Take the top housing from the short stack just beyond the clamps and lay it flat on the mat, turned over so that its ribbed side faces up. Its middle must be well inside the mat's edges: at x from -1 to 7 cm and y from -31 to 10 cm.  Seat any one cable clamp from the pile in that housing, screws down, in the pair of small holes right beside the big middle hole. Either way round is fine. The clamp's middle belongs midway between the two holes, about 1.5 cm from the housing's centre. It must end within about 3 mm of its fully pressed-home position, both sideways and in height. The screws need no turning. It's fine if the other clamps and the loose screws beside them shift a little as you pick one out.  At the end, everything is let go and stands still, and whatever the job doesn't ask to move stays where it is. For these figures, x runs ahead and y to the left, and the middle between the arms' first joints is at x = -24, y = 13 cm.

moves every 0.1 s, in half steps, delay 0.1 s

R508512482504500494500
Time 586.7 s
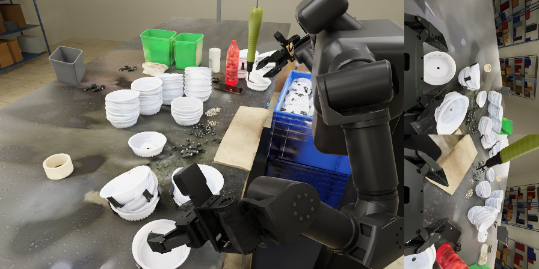C533 R567635596421559484479498598095e644618526 L474636363435557550561500579095e592623351

R514522465506502489500
R524544435511502483500e563490435
R530556416514500480500e581480416
R535572395513498482500
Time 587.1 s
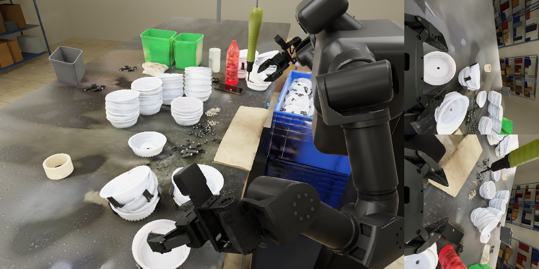C533 R570642586427567491480491597095e650618515 L474636363435557550561500579095e592623351

R526576389513498489500
R502572392505506502500e549474381
R481562400499512513500e586426418
R467554414490522519500
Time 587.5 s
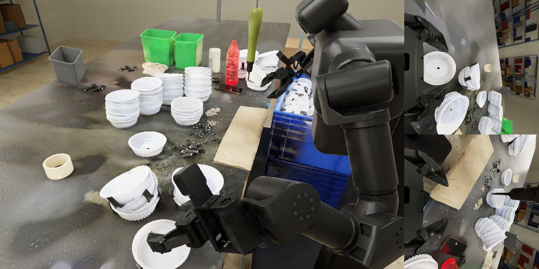C533 R568653568424565500485483597095e662612497 L474636363435557550561500579095e592623351

R458548424484532521500
R440532437480542525500e542448482
R436524443475544524500e524468491
R435516452474544523500
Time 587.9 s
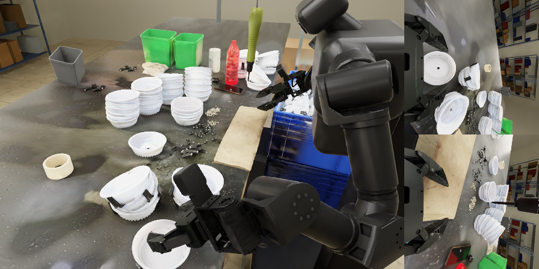C533 R557660558416552517517495598095e671603490 L474636363435557550561500579095e592623351

R430508458474546523500
R427498461474548523500e488516496
R426494462473548523500e480524503
R426490458472548521500
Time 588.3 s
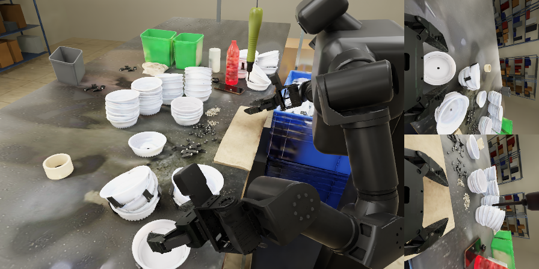C533 R546660553418544537547514587095e670604488 L474636363435557550561500579095e592623351

R424488458472548521500
R420478453471544520500e445556506
R419474450472540515500e431560516
R429468459481524507500
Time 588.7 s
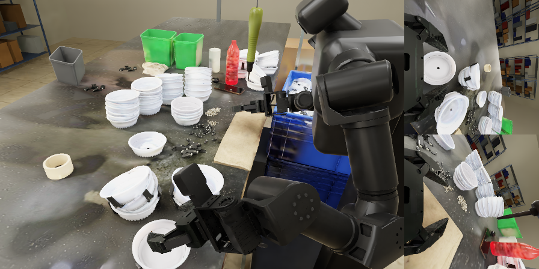C533 R533658546430544556571535561095e661613488 L474636363435557550561500579095e592623351

R441468469490508502500
R454464485499502498500e461530543
R453462490502498495500e460530564
R445458497511492494500
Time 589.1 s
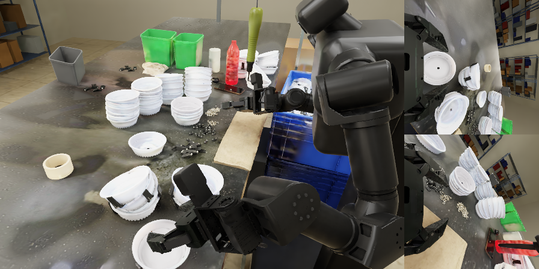C533 R523654541435549558576538553095e651620492 L474636363435557550561500579095e592623351

R439454504513494495500
R453466507511496496500e450522560
R464472507508498499500e463512566
R481488505506498500500
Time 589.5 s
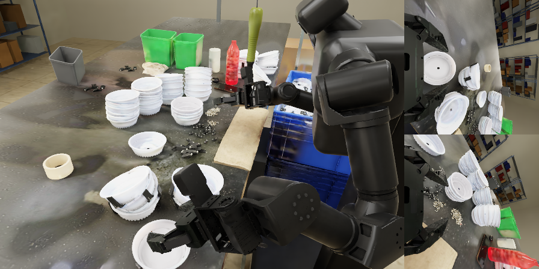C533 R514647542436548560576530557095e642625502 L474636363435557550561500579095e592623351

R489494500
hold
hold
hold
R489500506499506503485
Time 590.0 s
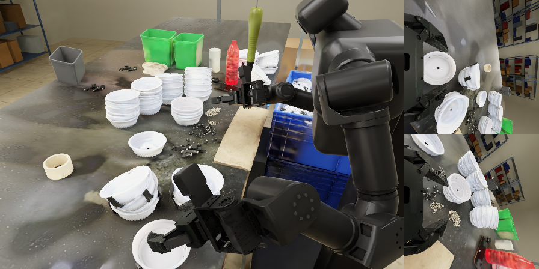C533 R512646542435547560576530558095e639626506 L474636363435557550561500579095e592623351

R481498512498510505485
R464496522497518508460e444518511
R451496534495524510466e424520514
R435498542498522511460
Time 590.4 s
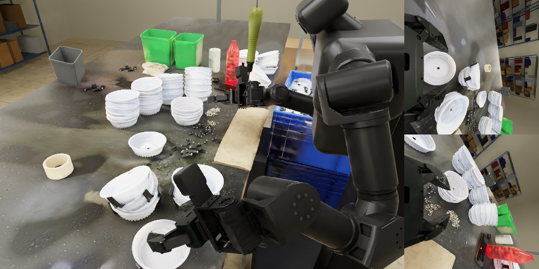C533 R507646547441545567581534548061e631628505 L474636363435557550561500579095e592623351

R433502549497522514467
R447512541497516510472
R462518534498510505483e452500531
R477520524499506503491e474496549
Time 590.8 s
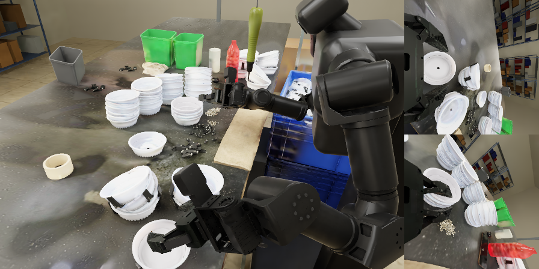C533 R497649555447543573583541537026e619631506 L474636363435557550561500579095e592623351

R485516516
R493510505502500499477
R498506501500500500478e500498511
R498500501501500502485e500498511
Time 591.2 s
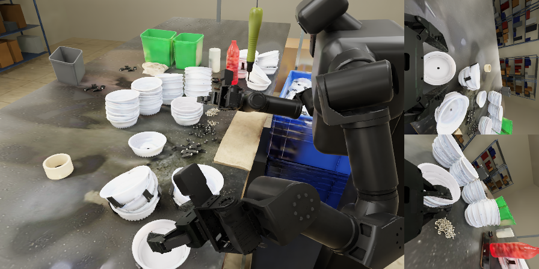C533 R495651557447542574584541537007e616630511 L474636363435557550561500579095e592623351

R498500501500498500494
R500500500500498500494
R500500500500500500494
hold
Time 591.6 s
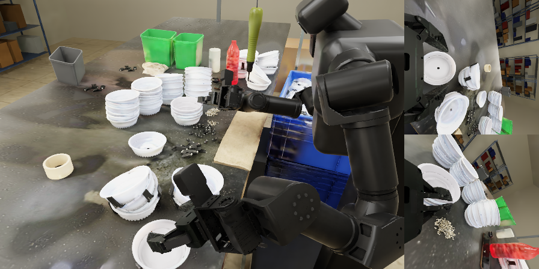C533 R495651557447542573583540537007e616630512 L474636363435557550561500579095e592623351

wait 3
R500480500
R500460500
R500432494505496502494e499492537
R501418487512494504494e500490540
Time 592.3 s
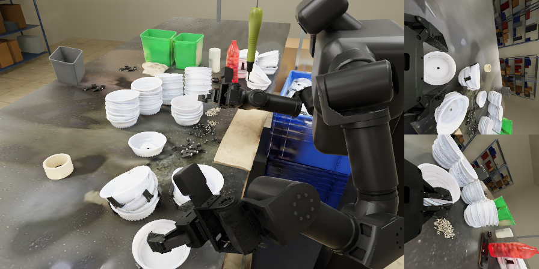C533 R496645556447542574584540537007e617629514 L474636363435557550561500579095e592623351

R508420459535486502494
R516430436551478500494
R527456419557474493494
R532466421560476490494
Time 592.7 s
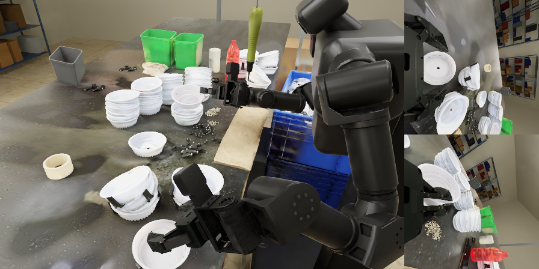C533 R499630546438518576578525557007e621627520 L474636363435557550561500579095e592623351

R533474423561478487494e550488509
R535478429561480487494e548488503
R539488434559484486494
R540490436561484485494
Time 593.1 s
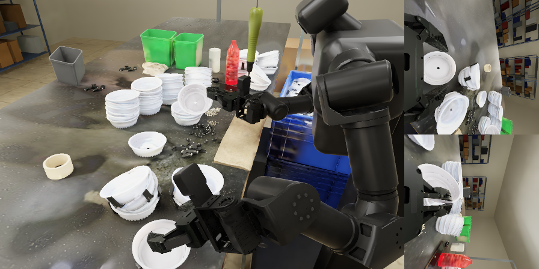C533 R505624532429490569570489570007e630624524 L474636363435557550561500579095e592623351

R540492442563488485494
R543494443565490486494e537482514
R545498444564490488494e541484506
R549510449563492485494
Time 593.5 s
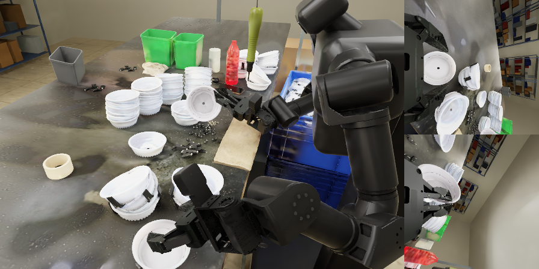C533 R514621520423467554563452561007e635621529 L474636363435557550561500579095e592623351

R551516448563492487494
R551514448565492490494
R555524447565492490494e528480513
R556526444566492492494e532482505
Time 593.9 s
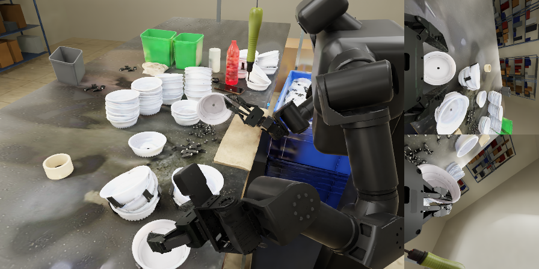C533 R524622509418452530557425534007e640617532 L474636363435557550561500579095e592623351

R560540443563492491494
R559546441564492493494
R558552439566490492494
R557556437566490492494
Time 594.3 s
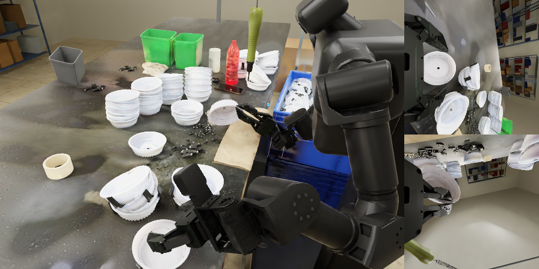C533 R535630497415447502553415499007e644614534 L474636363435557550561500579095e592623351

R556564438564490495494
R552568440564490495494
R546572446562490495494e509502490
R541570450561490498494e506502489
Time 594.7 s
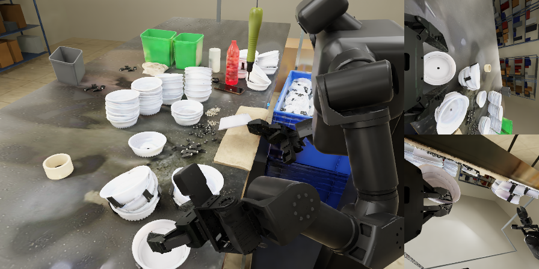C533 R544641486414454476551421468007e645613534 L474636363435557550561500579095e592623351

R534570466552494497494
R529564470544494498494
R519556478534494500494
R513552484528494500494
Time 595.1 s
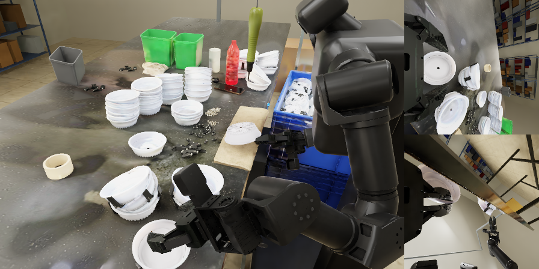C533 R552656477416469455553437443007e645615532 L474636363435557550561500579095e592623351

R506538493518498502494
R501528497507500502494
R499512498507500491514
R496506500513502482508
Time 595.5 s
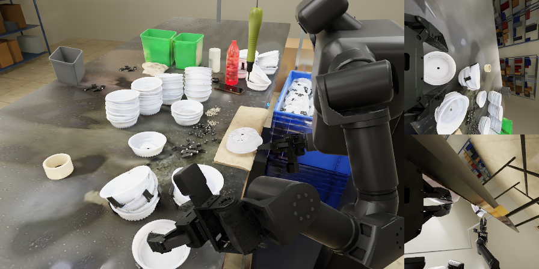C533 R552662476416475452552442438008e644614532 L474636363435557550561500579095e592623351

R505508502517500472508
R507516502520498462500
R521520509519498461500
R533522519517498461500
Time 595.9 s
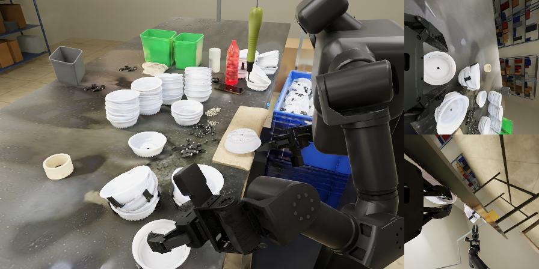C533 R553665476413502451538440430015e646605543 L474636363435557550561500579095e592623351

R552512525505500468496
R566502528493502475500
R548500514492500486500e507468519 Le500500500
R530498506495500491500
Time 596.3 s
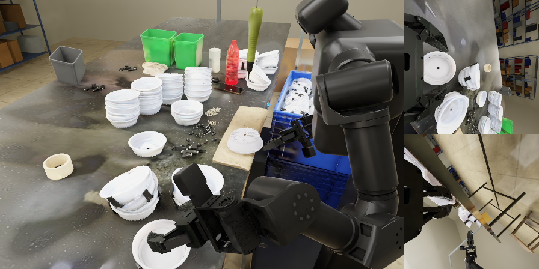C533 R561667480414516451528434430012e647595552 L474636363435557550561500579095e592623351

R510496505e495490510 Le500500500
R516496502495502493500
R508498503498500494500
R503498503
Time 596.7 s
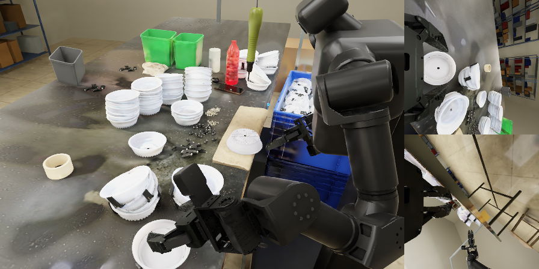C533 R565666481415518451524431432012e646593554 L474636363435557550561500579095e592623351

hold
hold
hold
R495482491493494498500
R490466478485488499500
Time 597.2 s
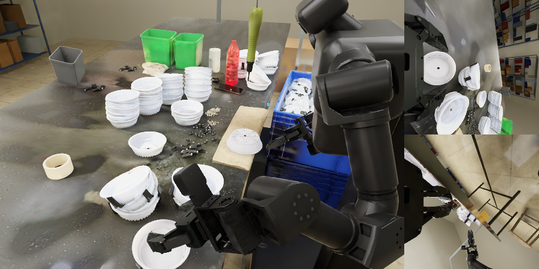C533 R565666480416519449524429434012e645591556 L474636363435557550561500579095e592623351

R471436468472482500500
R460418464464478495500
R437404481453486490500
R423404499447494484500
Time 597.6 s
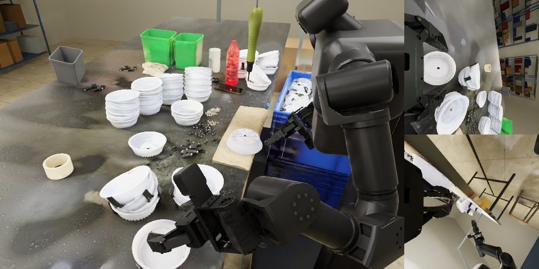C533 R558652474423509436525413458012e640586561 L474636363435557550561500579095e592623351

R414420522448508481505
R412438540453520477505
R419462550455528477507
R424472553457530478500
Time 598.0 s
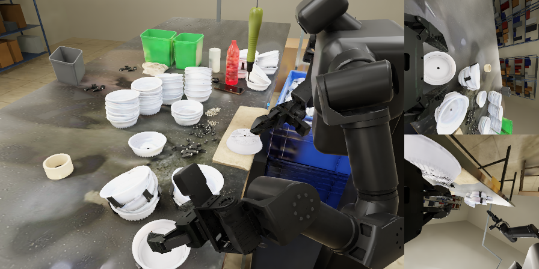C533 R541641481416501445506401491016e635582564 L474636363435557550561500579095e592623351

R428486553457534478506
R430486552456536480500
R435496548457538482505
R436500546457538482500e516544475
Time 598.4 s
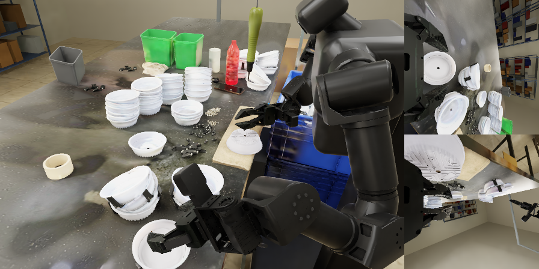C533 R528641493405503469490403522022e635586563 L474636363435557550561500579095e592623351

R440504540455538483505e521552466
R445508536455538483500
R451516527453536484505
R451514523452536486500
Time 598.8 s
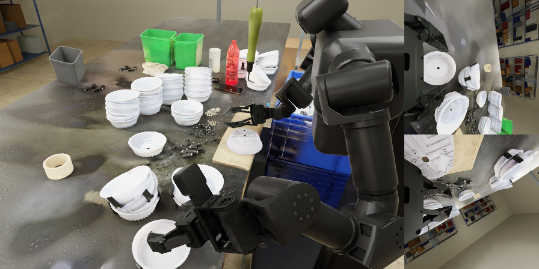C533 R517644501401511493487417554027e637596556 L474636363435557550561500579095e592623351

R453516518452536486505
R455516511450536487500
R461518504448536488500
R465518498448536488500e508576398
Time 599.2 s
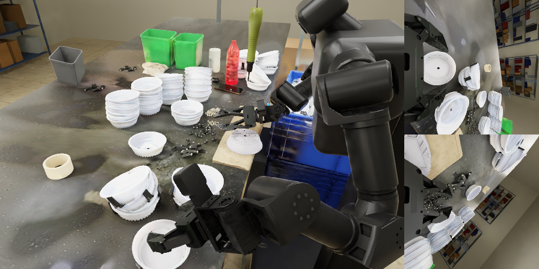C533 R509650503404524512496442582031e638609543 L474636363435557550561500579095e592623351

R469520492450536487500e504574387
R477526485450538487500
R482528481452538486500
R486530480451538484500
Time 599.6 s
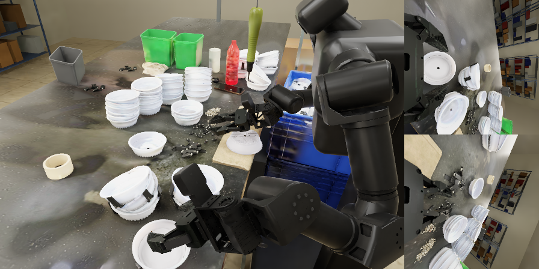C533 R505656501412540524514472595031e638622521 L474636363435557550561500579095e592623351

R490528485458538484500
R493526488465536486500
R496522491472528489500
R500520494477524490500e472510461
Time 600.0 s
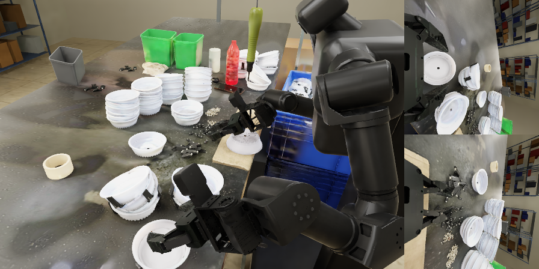C533 R504661498423556531534494594031e633628503 L474636363435557550561500579095e592623351

R501516497485518493500e476506492
R494506502492510497500
R498504501497506497500
Re493502505
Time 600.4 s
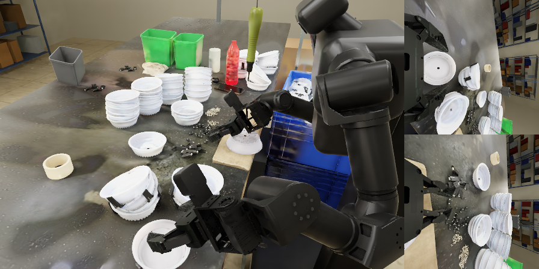C533 R504664497428561533542500591031e630629499 L474636363435557550561500579095e592623351

Re497500510
hold
hold
hold
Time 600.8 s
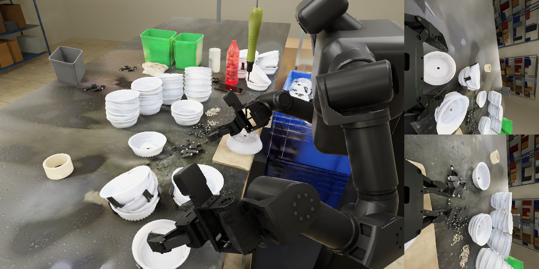C533 R504664497429562534542500591031e629630499 L474636363435557550561500579095e592623351

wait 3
R493514503
R484530502500498500500
R487532501e487500539
R494526502e490498547
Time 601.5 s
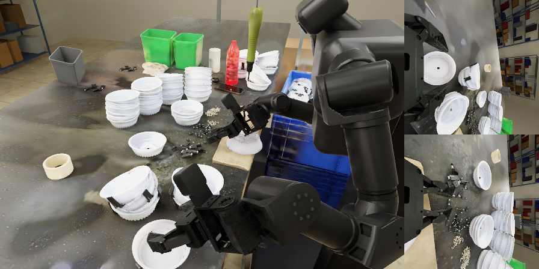C533 R502668497429562533542501591031e628630501 L474636363435557550561500579095e592623351

R498514505
R501506502
hold
hold
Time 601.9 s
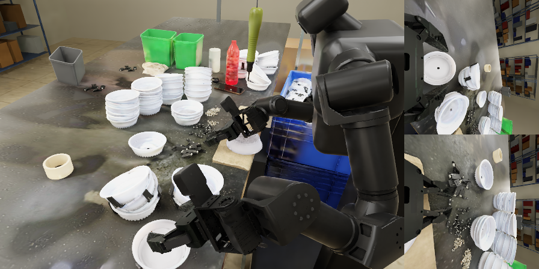C533 R502670498429562533542500591031e627630505 L474636363435557550561500579095e592623351

hold
R498500501
R498500501500500500483e494498519
R500500500500500500483e495498521
R498500501501498502486
R500500500500500500492
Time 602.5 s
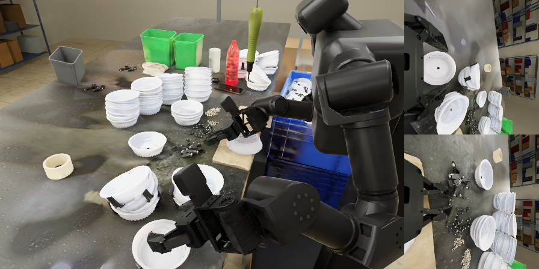C533 R502669498428561533541500591023e626629507 L474636363435557550561500579095e592623351

R502502499500500500492
R500502500500500500492
R503486492503494501490
R506470487507490502490
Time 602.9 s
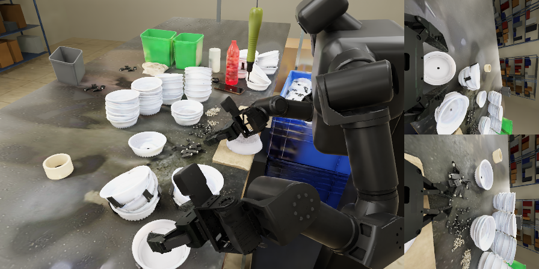C533 R502669497428561532540499592023e626629509 L474636363435557550561500579095e592623351

R506460476512478504490
R505460468519466506490e499484571
R508464469523458509490e500476590
R509468467523454510490
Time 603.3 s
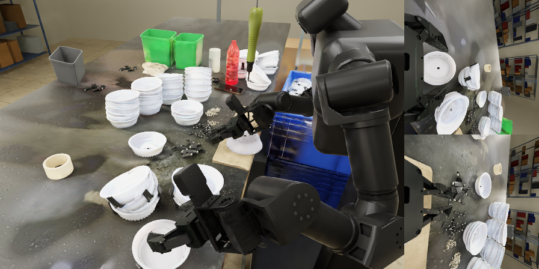C533 R504662491420556523520490597023e627626519 L474636363435557550561500579095e592623351

R516472470523454510490
R519474471521452509490
R524476478519450510490
R528478483517450511490
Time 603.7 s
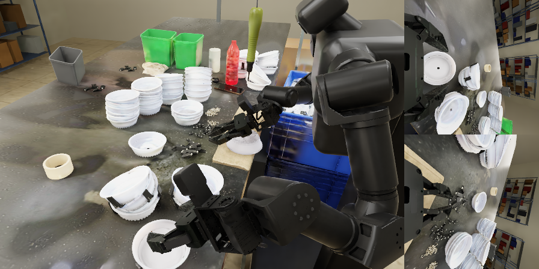C533 R507657484412548501488477597023e628617538 L474636363435557550561500579095e592623351

R538482488514450508490e517418594
R545484494511450506490e519406589
R558486506504450500490
R568490517500450496490
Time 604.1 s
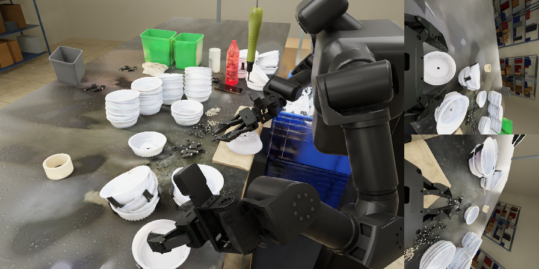C533 R515653481415544470456472585023e629598556 L474636363435557550561500579095e592623351

R580492536497454486490
R592502551496458478490
R590506562498468471490
R589514565498476467490
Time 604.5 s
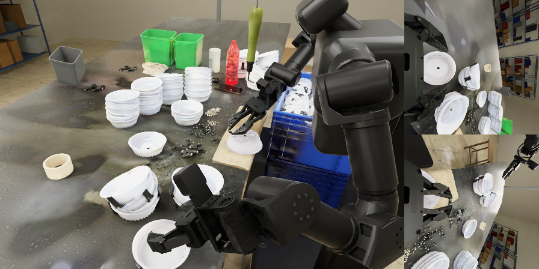C533 R529650485431549447432482572023e628572569 L474636363435557550561500579095e592623351

R570514555499486470490
R558518551503494473490
R537516531502498482490
R522518519502498489490
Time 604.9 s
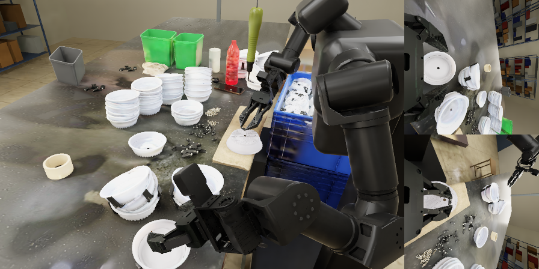C533 R543653496447561441424498565023e621550572 L474636363435557550561500579095e592623351

R509510507
R504504505
hold
hold
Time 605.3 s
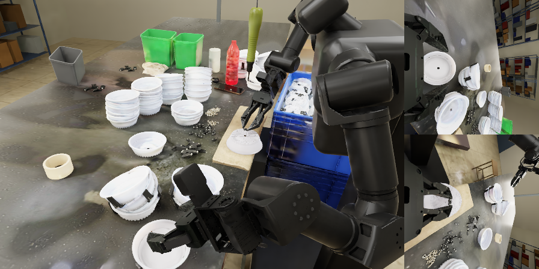C533 R544654497449562440424500565023e620549572 L474636363435557550561500579095e592623351

hold
R509502501500502500490
R517504500
R515510499
R507512497
R502514499
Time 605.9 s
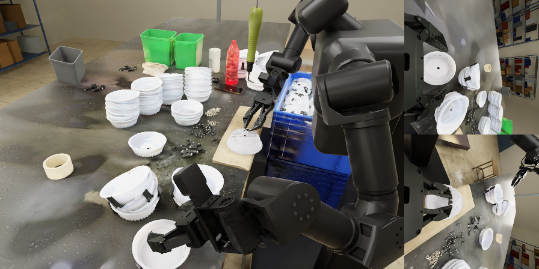C533 R547656497449562441424500565023e621549572 L474636363435557550561500579095e592623351

R499514498
R497514499
R499514498
R500512500
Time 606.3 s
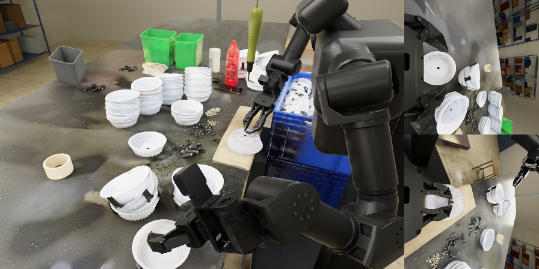C533 R546658497448562441424500565023e622552572 L474636363435557550561500579095e592623351

R500510500
R500508500
R501508502
R503506503
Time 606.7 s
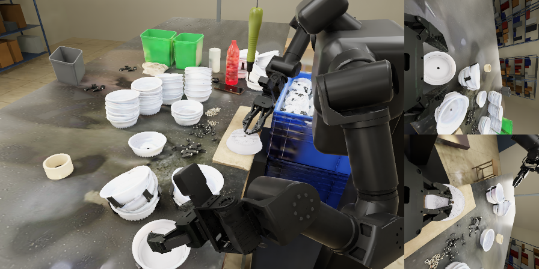C533 R546659496448561440424500565023e623554572 L474636363435557550561500579095e592623351

R503506503
R503506503
R503506503
R503506503
R504506505
R503506503
R503506503
R503498503
R503490503
R501492504
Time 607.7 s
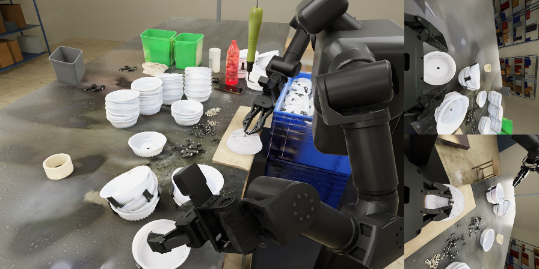C533 R546659496448562441424500565023e622553572 L474636363435557550561500579095e592623351

R498494501
hold
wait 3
R500488500
R500476500
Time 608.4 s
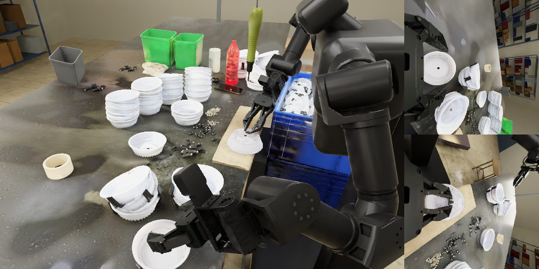C533 R547657497448562441425500566023e621550572 L474636363435557550561500579095e592623351

R500476500
R500482500
R500490500
R500496500
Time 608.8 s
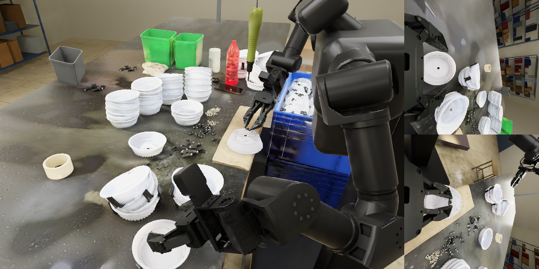C533 R547653497449562441424500565023e620547572 L474636363435557550561500579095e592623351

hold
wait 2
R502510499
R504520500
R503524501
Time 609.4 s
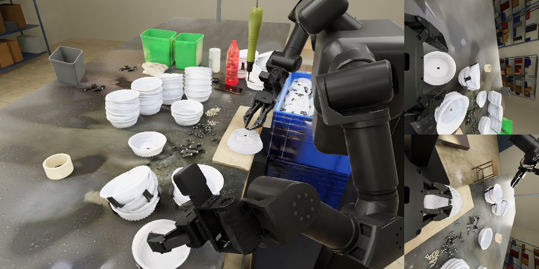C533 R547654497448562441424499565023e620547572 L474636363435557550561500579095e592623351

R502520499
R499516498
R500514500
R500516500
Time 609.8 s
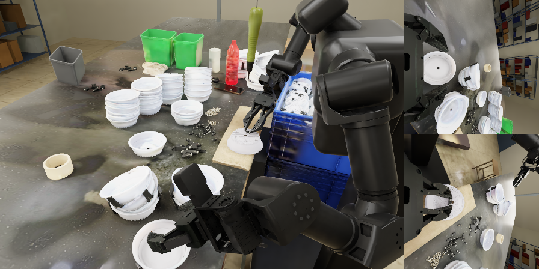C533 R547658497448562441424500566023e622551572 L474636363435557550561500579095e592623351

R502518499
R503514501
R504512505
R504512505
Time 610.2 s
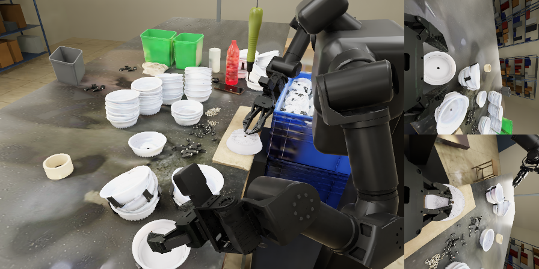C533 R546659496448561440424499565023e623554572 L474636363435557550561500579095e592623351

R504510505
R507510506
R507512506
R507512506
R507510506
R507510506
R507510506
R507500506
R507490506
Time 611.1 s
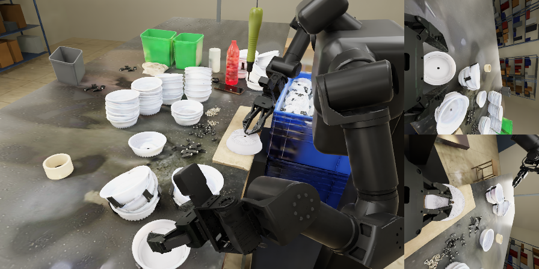C533 R546659496448561440424499565023e623554572 L474636363435557550561500579095e592623351

R504492505
R500496500
hold
hold
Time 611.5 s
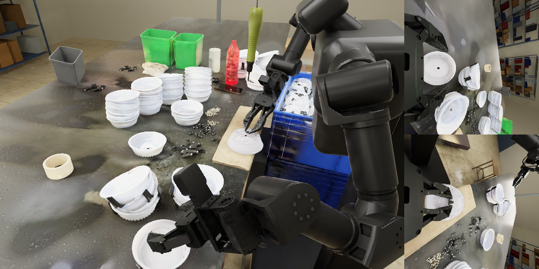C533 R547658497448562441424500566023e621551572 L474636363435557550561500579095e592623351

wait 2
R500488500
R500476500
R500476500
R501482502
R501490502
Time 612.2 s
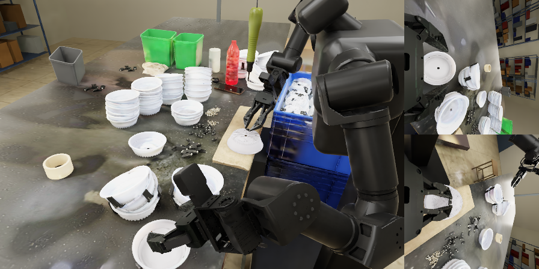C533 R547654497448562441424500566023e620547572 L474636363435557550561500579095e592623351

R501496502
hold
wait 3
R502510499500502500490
R503522501500504500490
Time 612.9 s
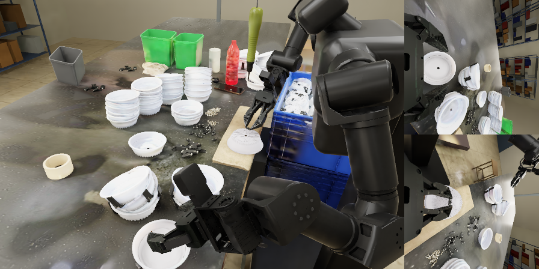C533 R547653497448562441425499566023e620547572 L474636363435557550561500579095e592623351

R504526500
R502522499
R502516499
R499514498
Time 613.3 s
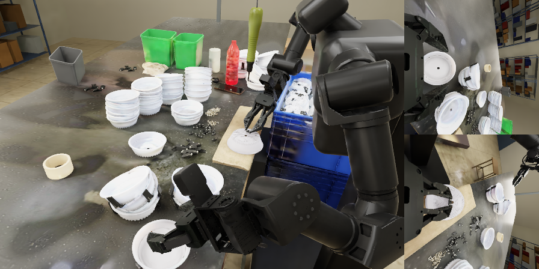C533 R547657497447562442426499567023e621550572 L474636363435557550561500579095e592623351

R502520499
R500524500
R503518501
R505518507
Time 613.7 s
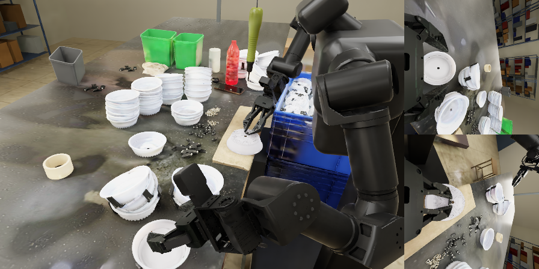C533 R546659495447560441425499567023e623554572 L474636363435557550561500579095e592623351

R508516510
R508516510
R508516510
R508516510
R508516510
R508516510
R508516510
R508516510
R508502510
R508488510
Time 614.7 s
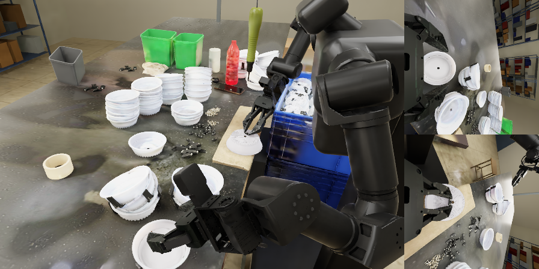C533 R546659496447560441426500567023e623554572 L474636363435557550561500579095e592623351

R507492508
R503494501
hold
hold
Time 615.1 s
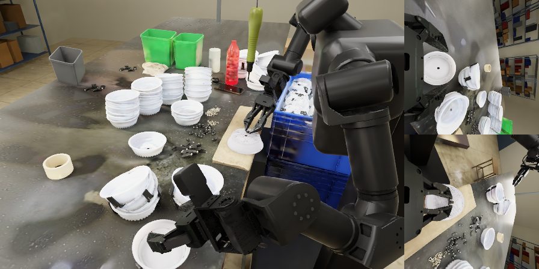C533 R547658497447562442426500567023e621550572 L474636363435557550561500579095e592623351

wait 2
R500490500
R500478500
R500476500
R501482502
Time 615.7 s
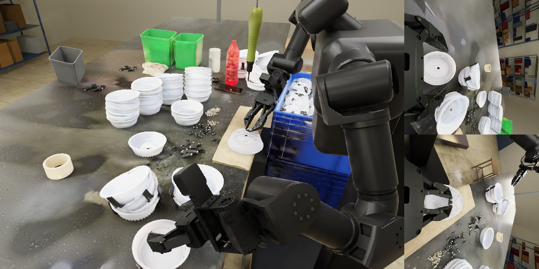C533 R547654497447562442426500567023e620548572 L474636363435557550561500579095e592623351

R501490502
hold
hold
hold
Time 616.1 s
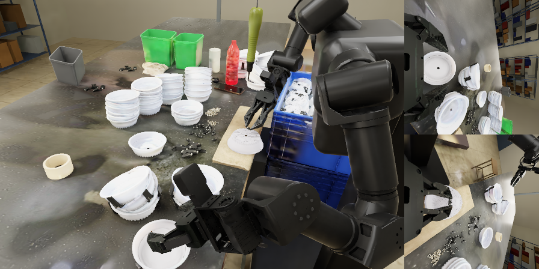C533 R547653497447562442426500567023e620546572 L474636363435557550561500579095e592623351

hold
R500512500
R500522500
R502524499
R501518497
R500516500
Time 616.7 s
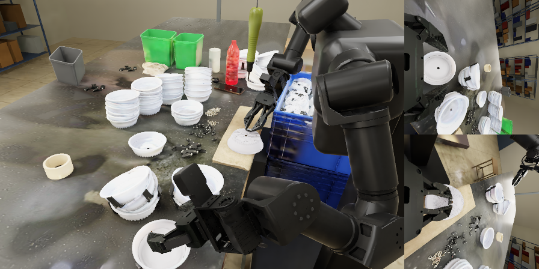C533 R547657497447562442426500567023e621549572 L474636363435557550561500579095e592623351

R500514500
R500514500
R502514499
R502510499
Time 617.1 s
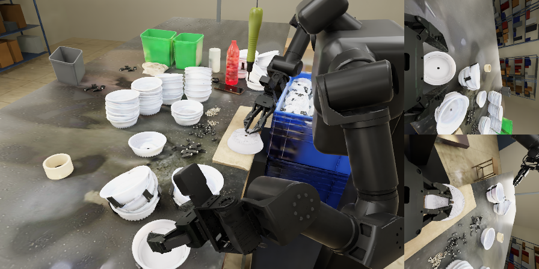C533 R547659497447561442426499567023e622552572 L474636363435557550561500579095e592623351

R503508501
R503506503
R503506503
R503506503
R503506503
R503506503
R503506503
R503506503
R503506503
R505510507
R507516508503502497490
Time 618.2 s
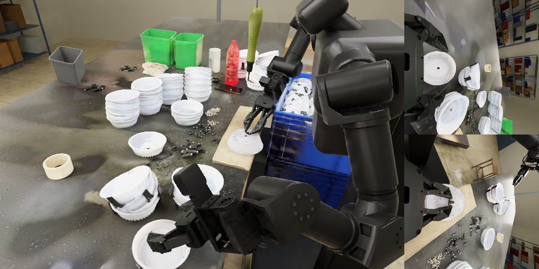C533 R547659496447561441425499567023e623553572 L474636363435557550561500579095e592623351

R511520511
R511522513504502494490
R512524515504500494490
R515526516506500493490
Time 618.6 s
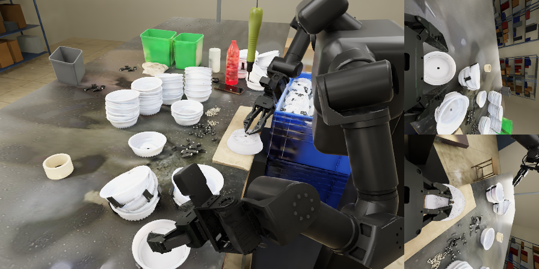C533 R547659496447561441426500567023e623554572 L474636363435557550561500579095e592623351

R515526516506502493490
R515526516506502493490
R515526516506502493490
R515526516506502493490
R515526516506502493490
R515526518506500493490
R515526518506500493490
R515526518506502493490
R515526518506502493490
R515526518506502493490
R511516511505502496490
R504506505501502497490
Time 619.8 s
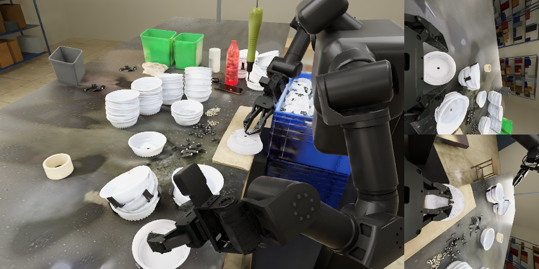C533 R547659496447561441426499567023e623554572 L474636363435557550561500579095e592623351

R503502501
R500498500499500498490
R500494500
R500490500
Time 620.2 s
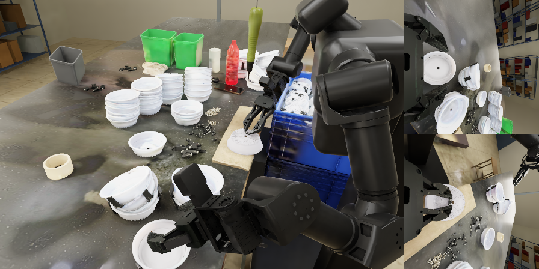C533 R547659496447561441426500567023e623553572 L474636363435557550561500579095e592623351

R500492500
R499494498
R497496499
R497496499
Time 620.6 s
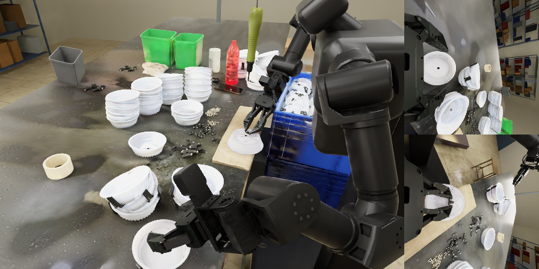C533 R547658496447562442426500567023e622552572 L474636363435557550561500579095e592623351

R497496499
R499496498
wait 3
R499484498
R497470499
R474466493497510503490
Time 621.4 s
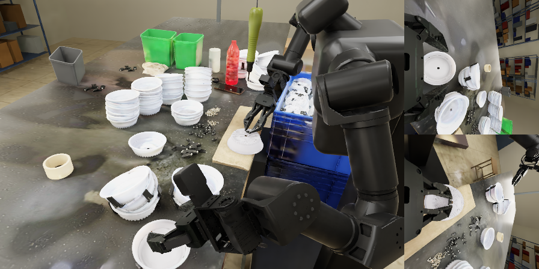C533 R547655496447561441426501567023e622552572 L474636363435557550561500579095e592623351

R450472487492522507490
R421482477488534509490
R402494473488542509490
R390498469490548508490
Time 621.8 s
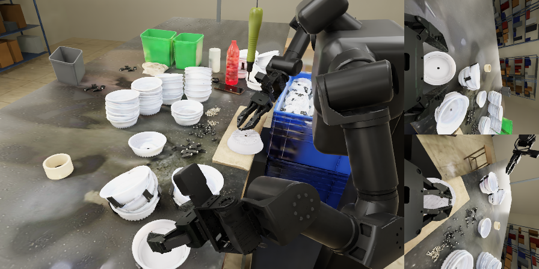C533 R533653494433557453443501582023e624563570 L474636363435557550561500579095e592623351

R389500472492550507490
R390502476495548504490
R392510481497548499490
R408524488500540494490e460652406
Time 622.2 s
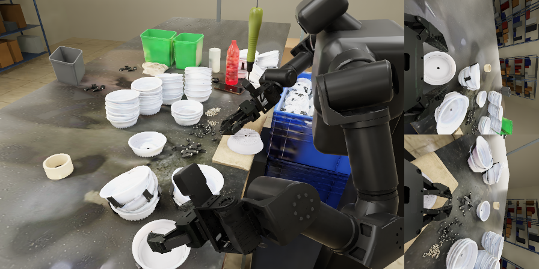C533 R513658493421558480476500597023e627593560 L474636363435557550561500579095e592623351

R423534489501532491490e452620409
R451540495500522496490
R471540492497510499490
R492538497
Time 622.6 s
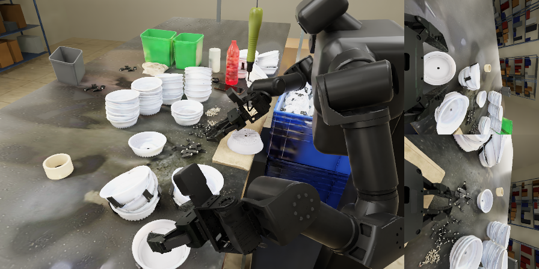C533 R503666492421561493491499600023e621612548 L474636363435557550561500579095e592623351

R497526499
R499516498
R502514499
R501510497
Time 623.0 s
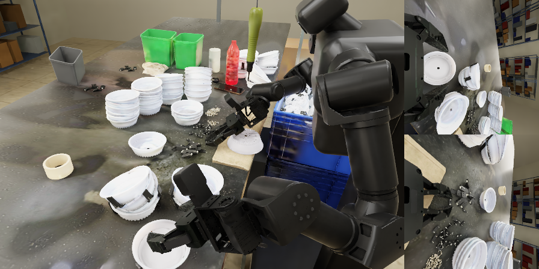C533 R503669492421561493491500600023e621613546 L474636363435557550561500579095e592623351

R501506497
R501502497
hold
hold
R501502497500500500514
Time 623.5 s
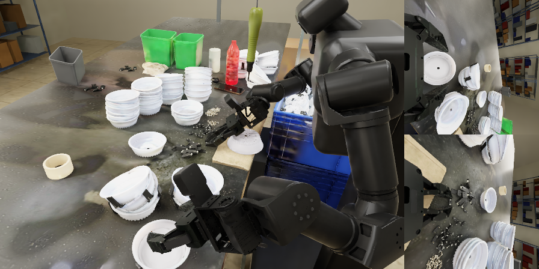C533 R503670492421561493491500600023e621613546 L474636363435557550561500579095e592623351

R501502497500500500512
R502502499500500500509
hold
R501498502
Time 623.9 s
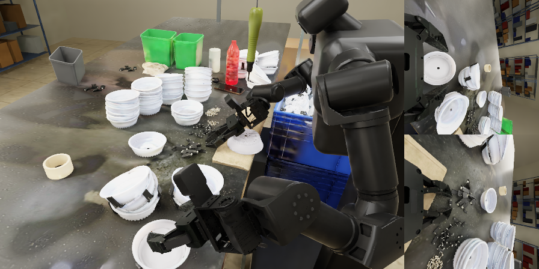C533 R503670492421562493491500600033e621613546 L474636363435557550561500579095e592623351

R501494502
R501494502
R501496502
hold
hold
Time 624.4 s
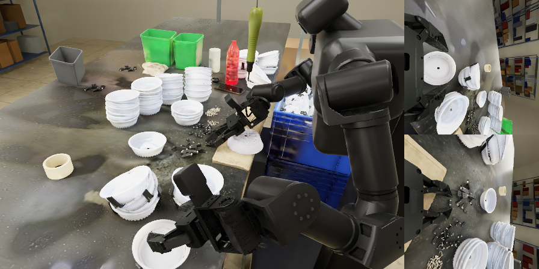C533 R503669492421561493491500600033e621613546 L474636363435557550561500579095e592623351

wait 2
R501498502
R499498503
R499498503500500500481
R501498502500500500481
R500498500500500500485
R500500500500500500492
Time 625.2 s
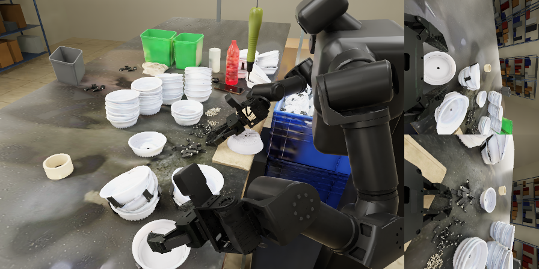C533 R503669492421562493491500600023e621612547 L474636363435557550561500579095e592623351

R500500500500500500492
R500500500500500500492
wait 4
R507480497501494502490
R516462496503490503490
R533448492507474506490
R546446487510460509490
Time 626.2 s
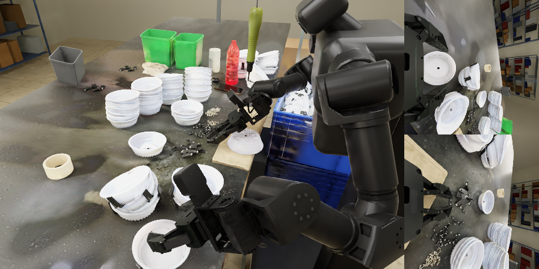C533 R506664491421560489485499599023e623608550 L474636363435557550561500579095e592623351

R564454495511450511490
R577462499510446509490
R599476514510446503490
R610480520506448498490e498312563
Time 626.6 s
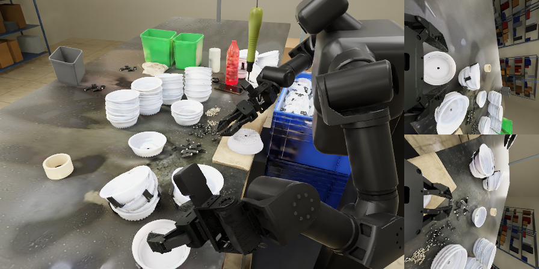C533 R520652488426554460448492585023e626582565 L474636363435557550561500579095e592623351

R617494532505456490490
R618504541503464486490
R600516543504478481490
R582524541504486481490e454408496
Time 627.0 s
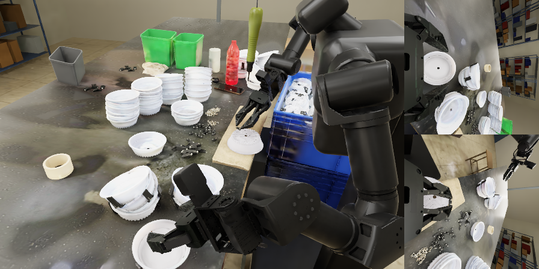C533 R538649492440557444430495571023e622554572 L474636363435557550561500579095e592623351

R550520526502494489490e471456498
R535526519503498490490
R515514507
R505506502
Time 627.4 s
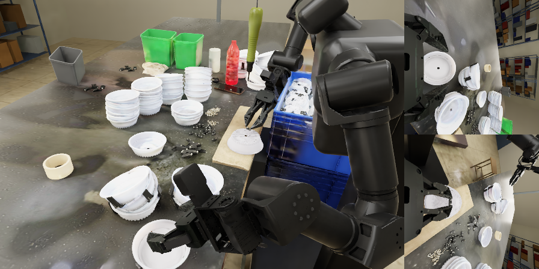C533 R548653497447562442427500568023e617544572 L474636363435557550561500579095e592623351

hold
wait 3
R502510499
R502518499
R500520500
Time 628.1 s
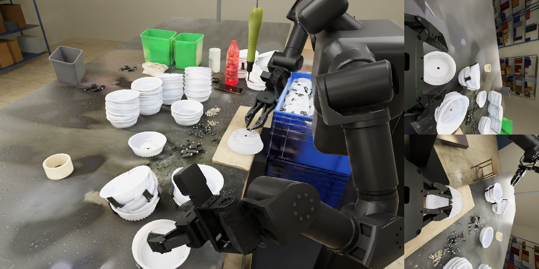C533 R548655497447562442426500568023e618545572 L474636363435557550561500579095e592623351

R498516501
R498514501
R500514500
R503514501
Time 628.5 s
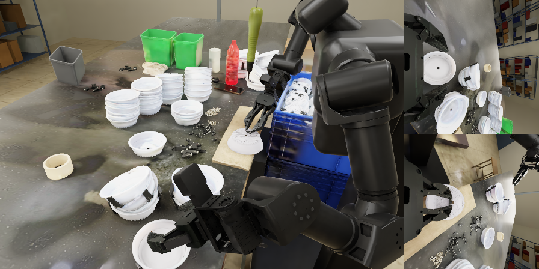C533 R548657497447562442426500568023e619549572 L474636363435557550561500579095e592623351

R503514501
R503508501
R501504502
R501504504
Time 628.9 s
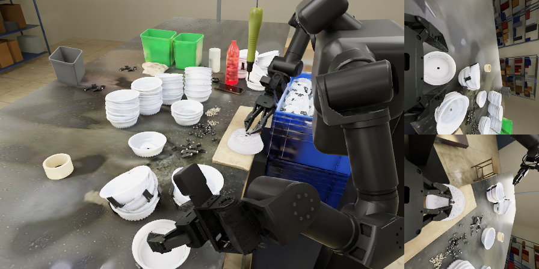C533 R548659497447561442426500568023e620551572 L474636363435557550561500579095e592623351

R501504504
R501504504
R501504504
R501504504
R501504502
R501504502
R501502502
R501502504
R503502501
R501496502
R500490500
R500492500
R499494496
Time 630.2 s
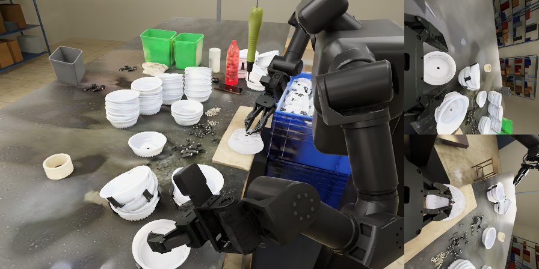C533 R548658497447562442426500568023e620550572 L474636363435557550561500579095e592623351

R496494495
R496494495
R497494497
R497492497
R499494496
R499496496
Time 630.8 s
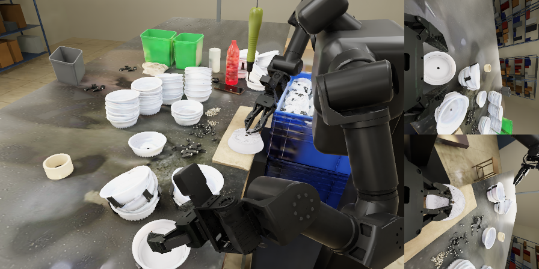C533 R548658497447562442426500568023e620550572 L474636363435557550561500579095e592623351

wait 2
R499502498
R499508498
R500506500500498500514
R501504502500498500509
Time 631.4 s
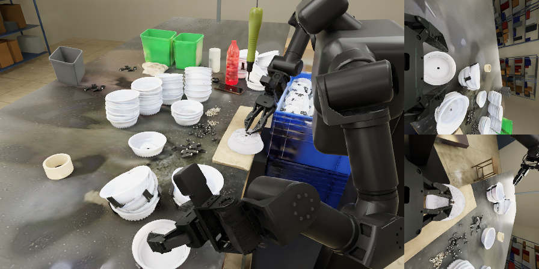C533 R548658497447562442426500568024e620550572 L474636363435557550561500579095e592623351

R501492502500500500509
R503484503
R514468514495500504511
R522456524491500510510
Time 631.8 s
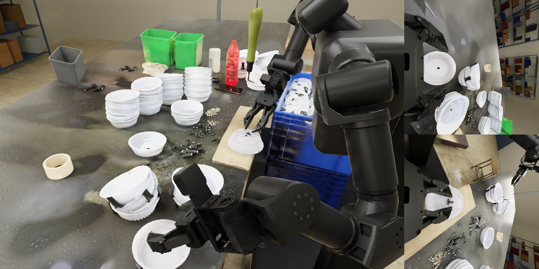C533 R548653496446558440426501567035e619547572 L474636363435557550561500579095e592623351

R533468541491500510513
R539478547489500511509
R532492539490500508508
R526502529493500505500
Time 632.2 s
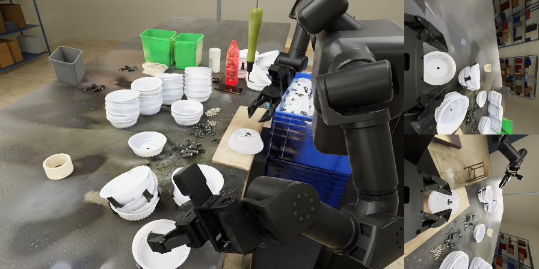C533 R554647503441548435426500567048e618542572 L474636363435557550561500579095e592623351

R513502512
R508506505
R503504501
R503504501
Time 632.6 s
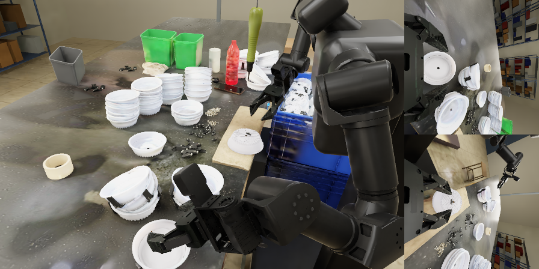C533 R555647505440546435426500567050e619543572 L474636363435557550561500579095e592623351

R503504501
R503504501
hold
hold
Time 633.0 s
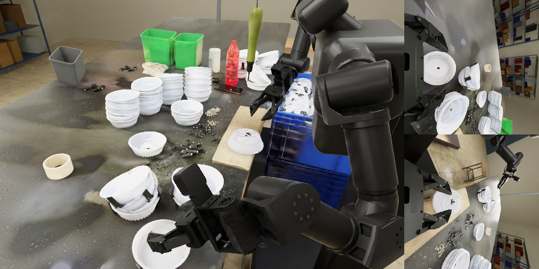C533 R555647505440547435426500567050e619543572 L474636363435557550561500579095e592623351

hold
hold
hold
hold
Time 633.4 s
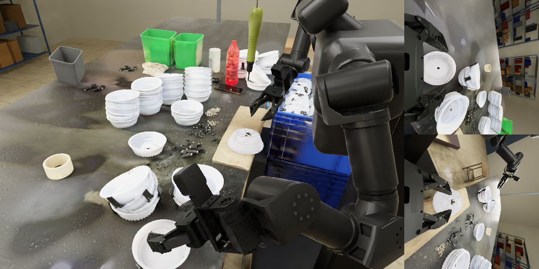C533 R555647505440547435426500567050e619544572 L474636363435557550561500579095e592623351

hold
hold
hold
hold
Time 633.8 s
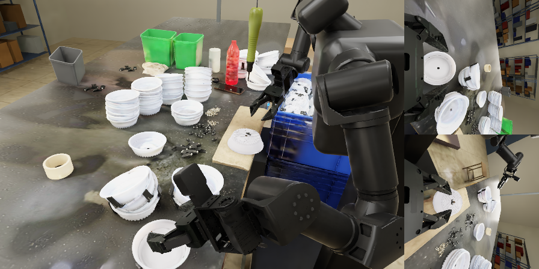C533 R555647505440547435426500567050e619544572 L474636363435557550561500579095e592623351

done
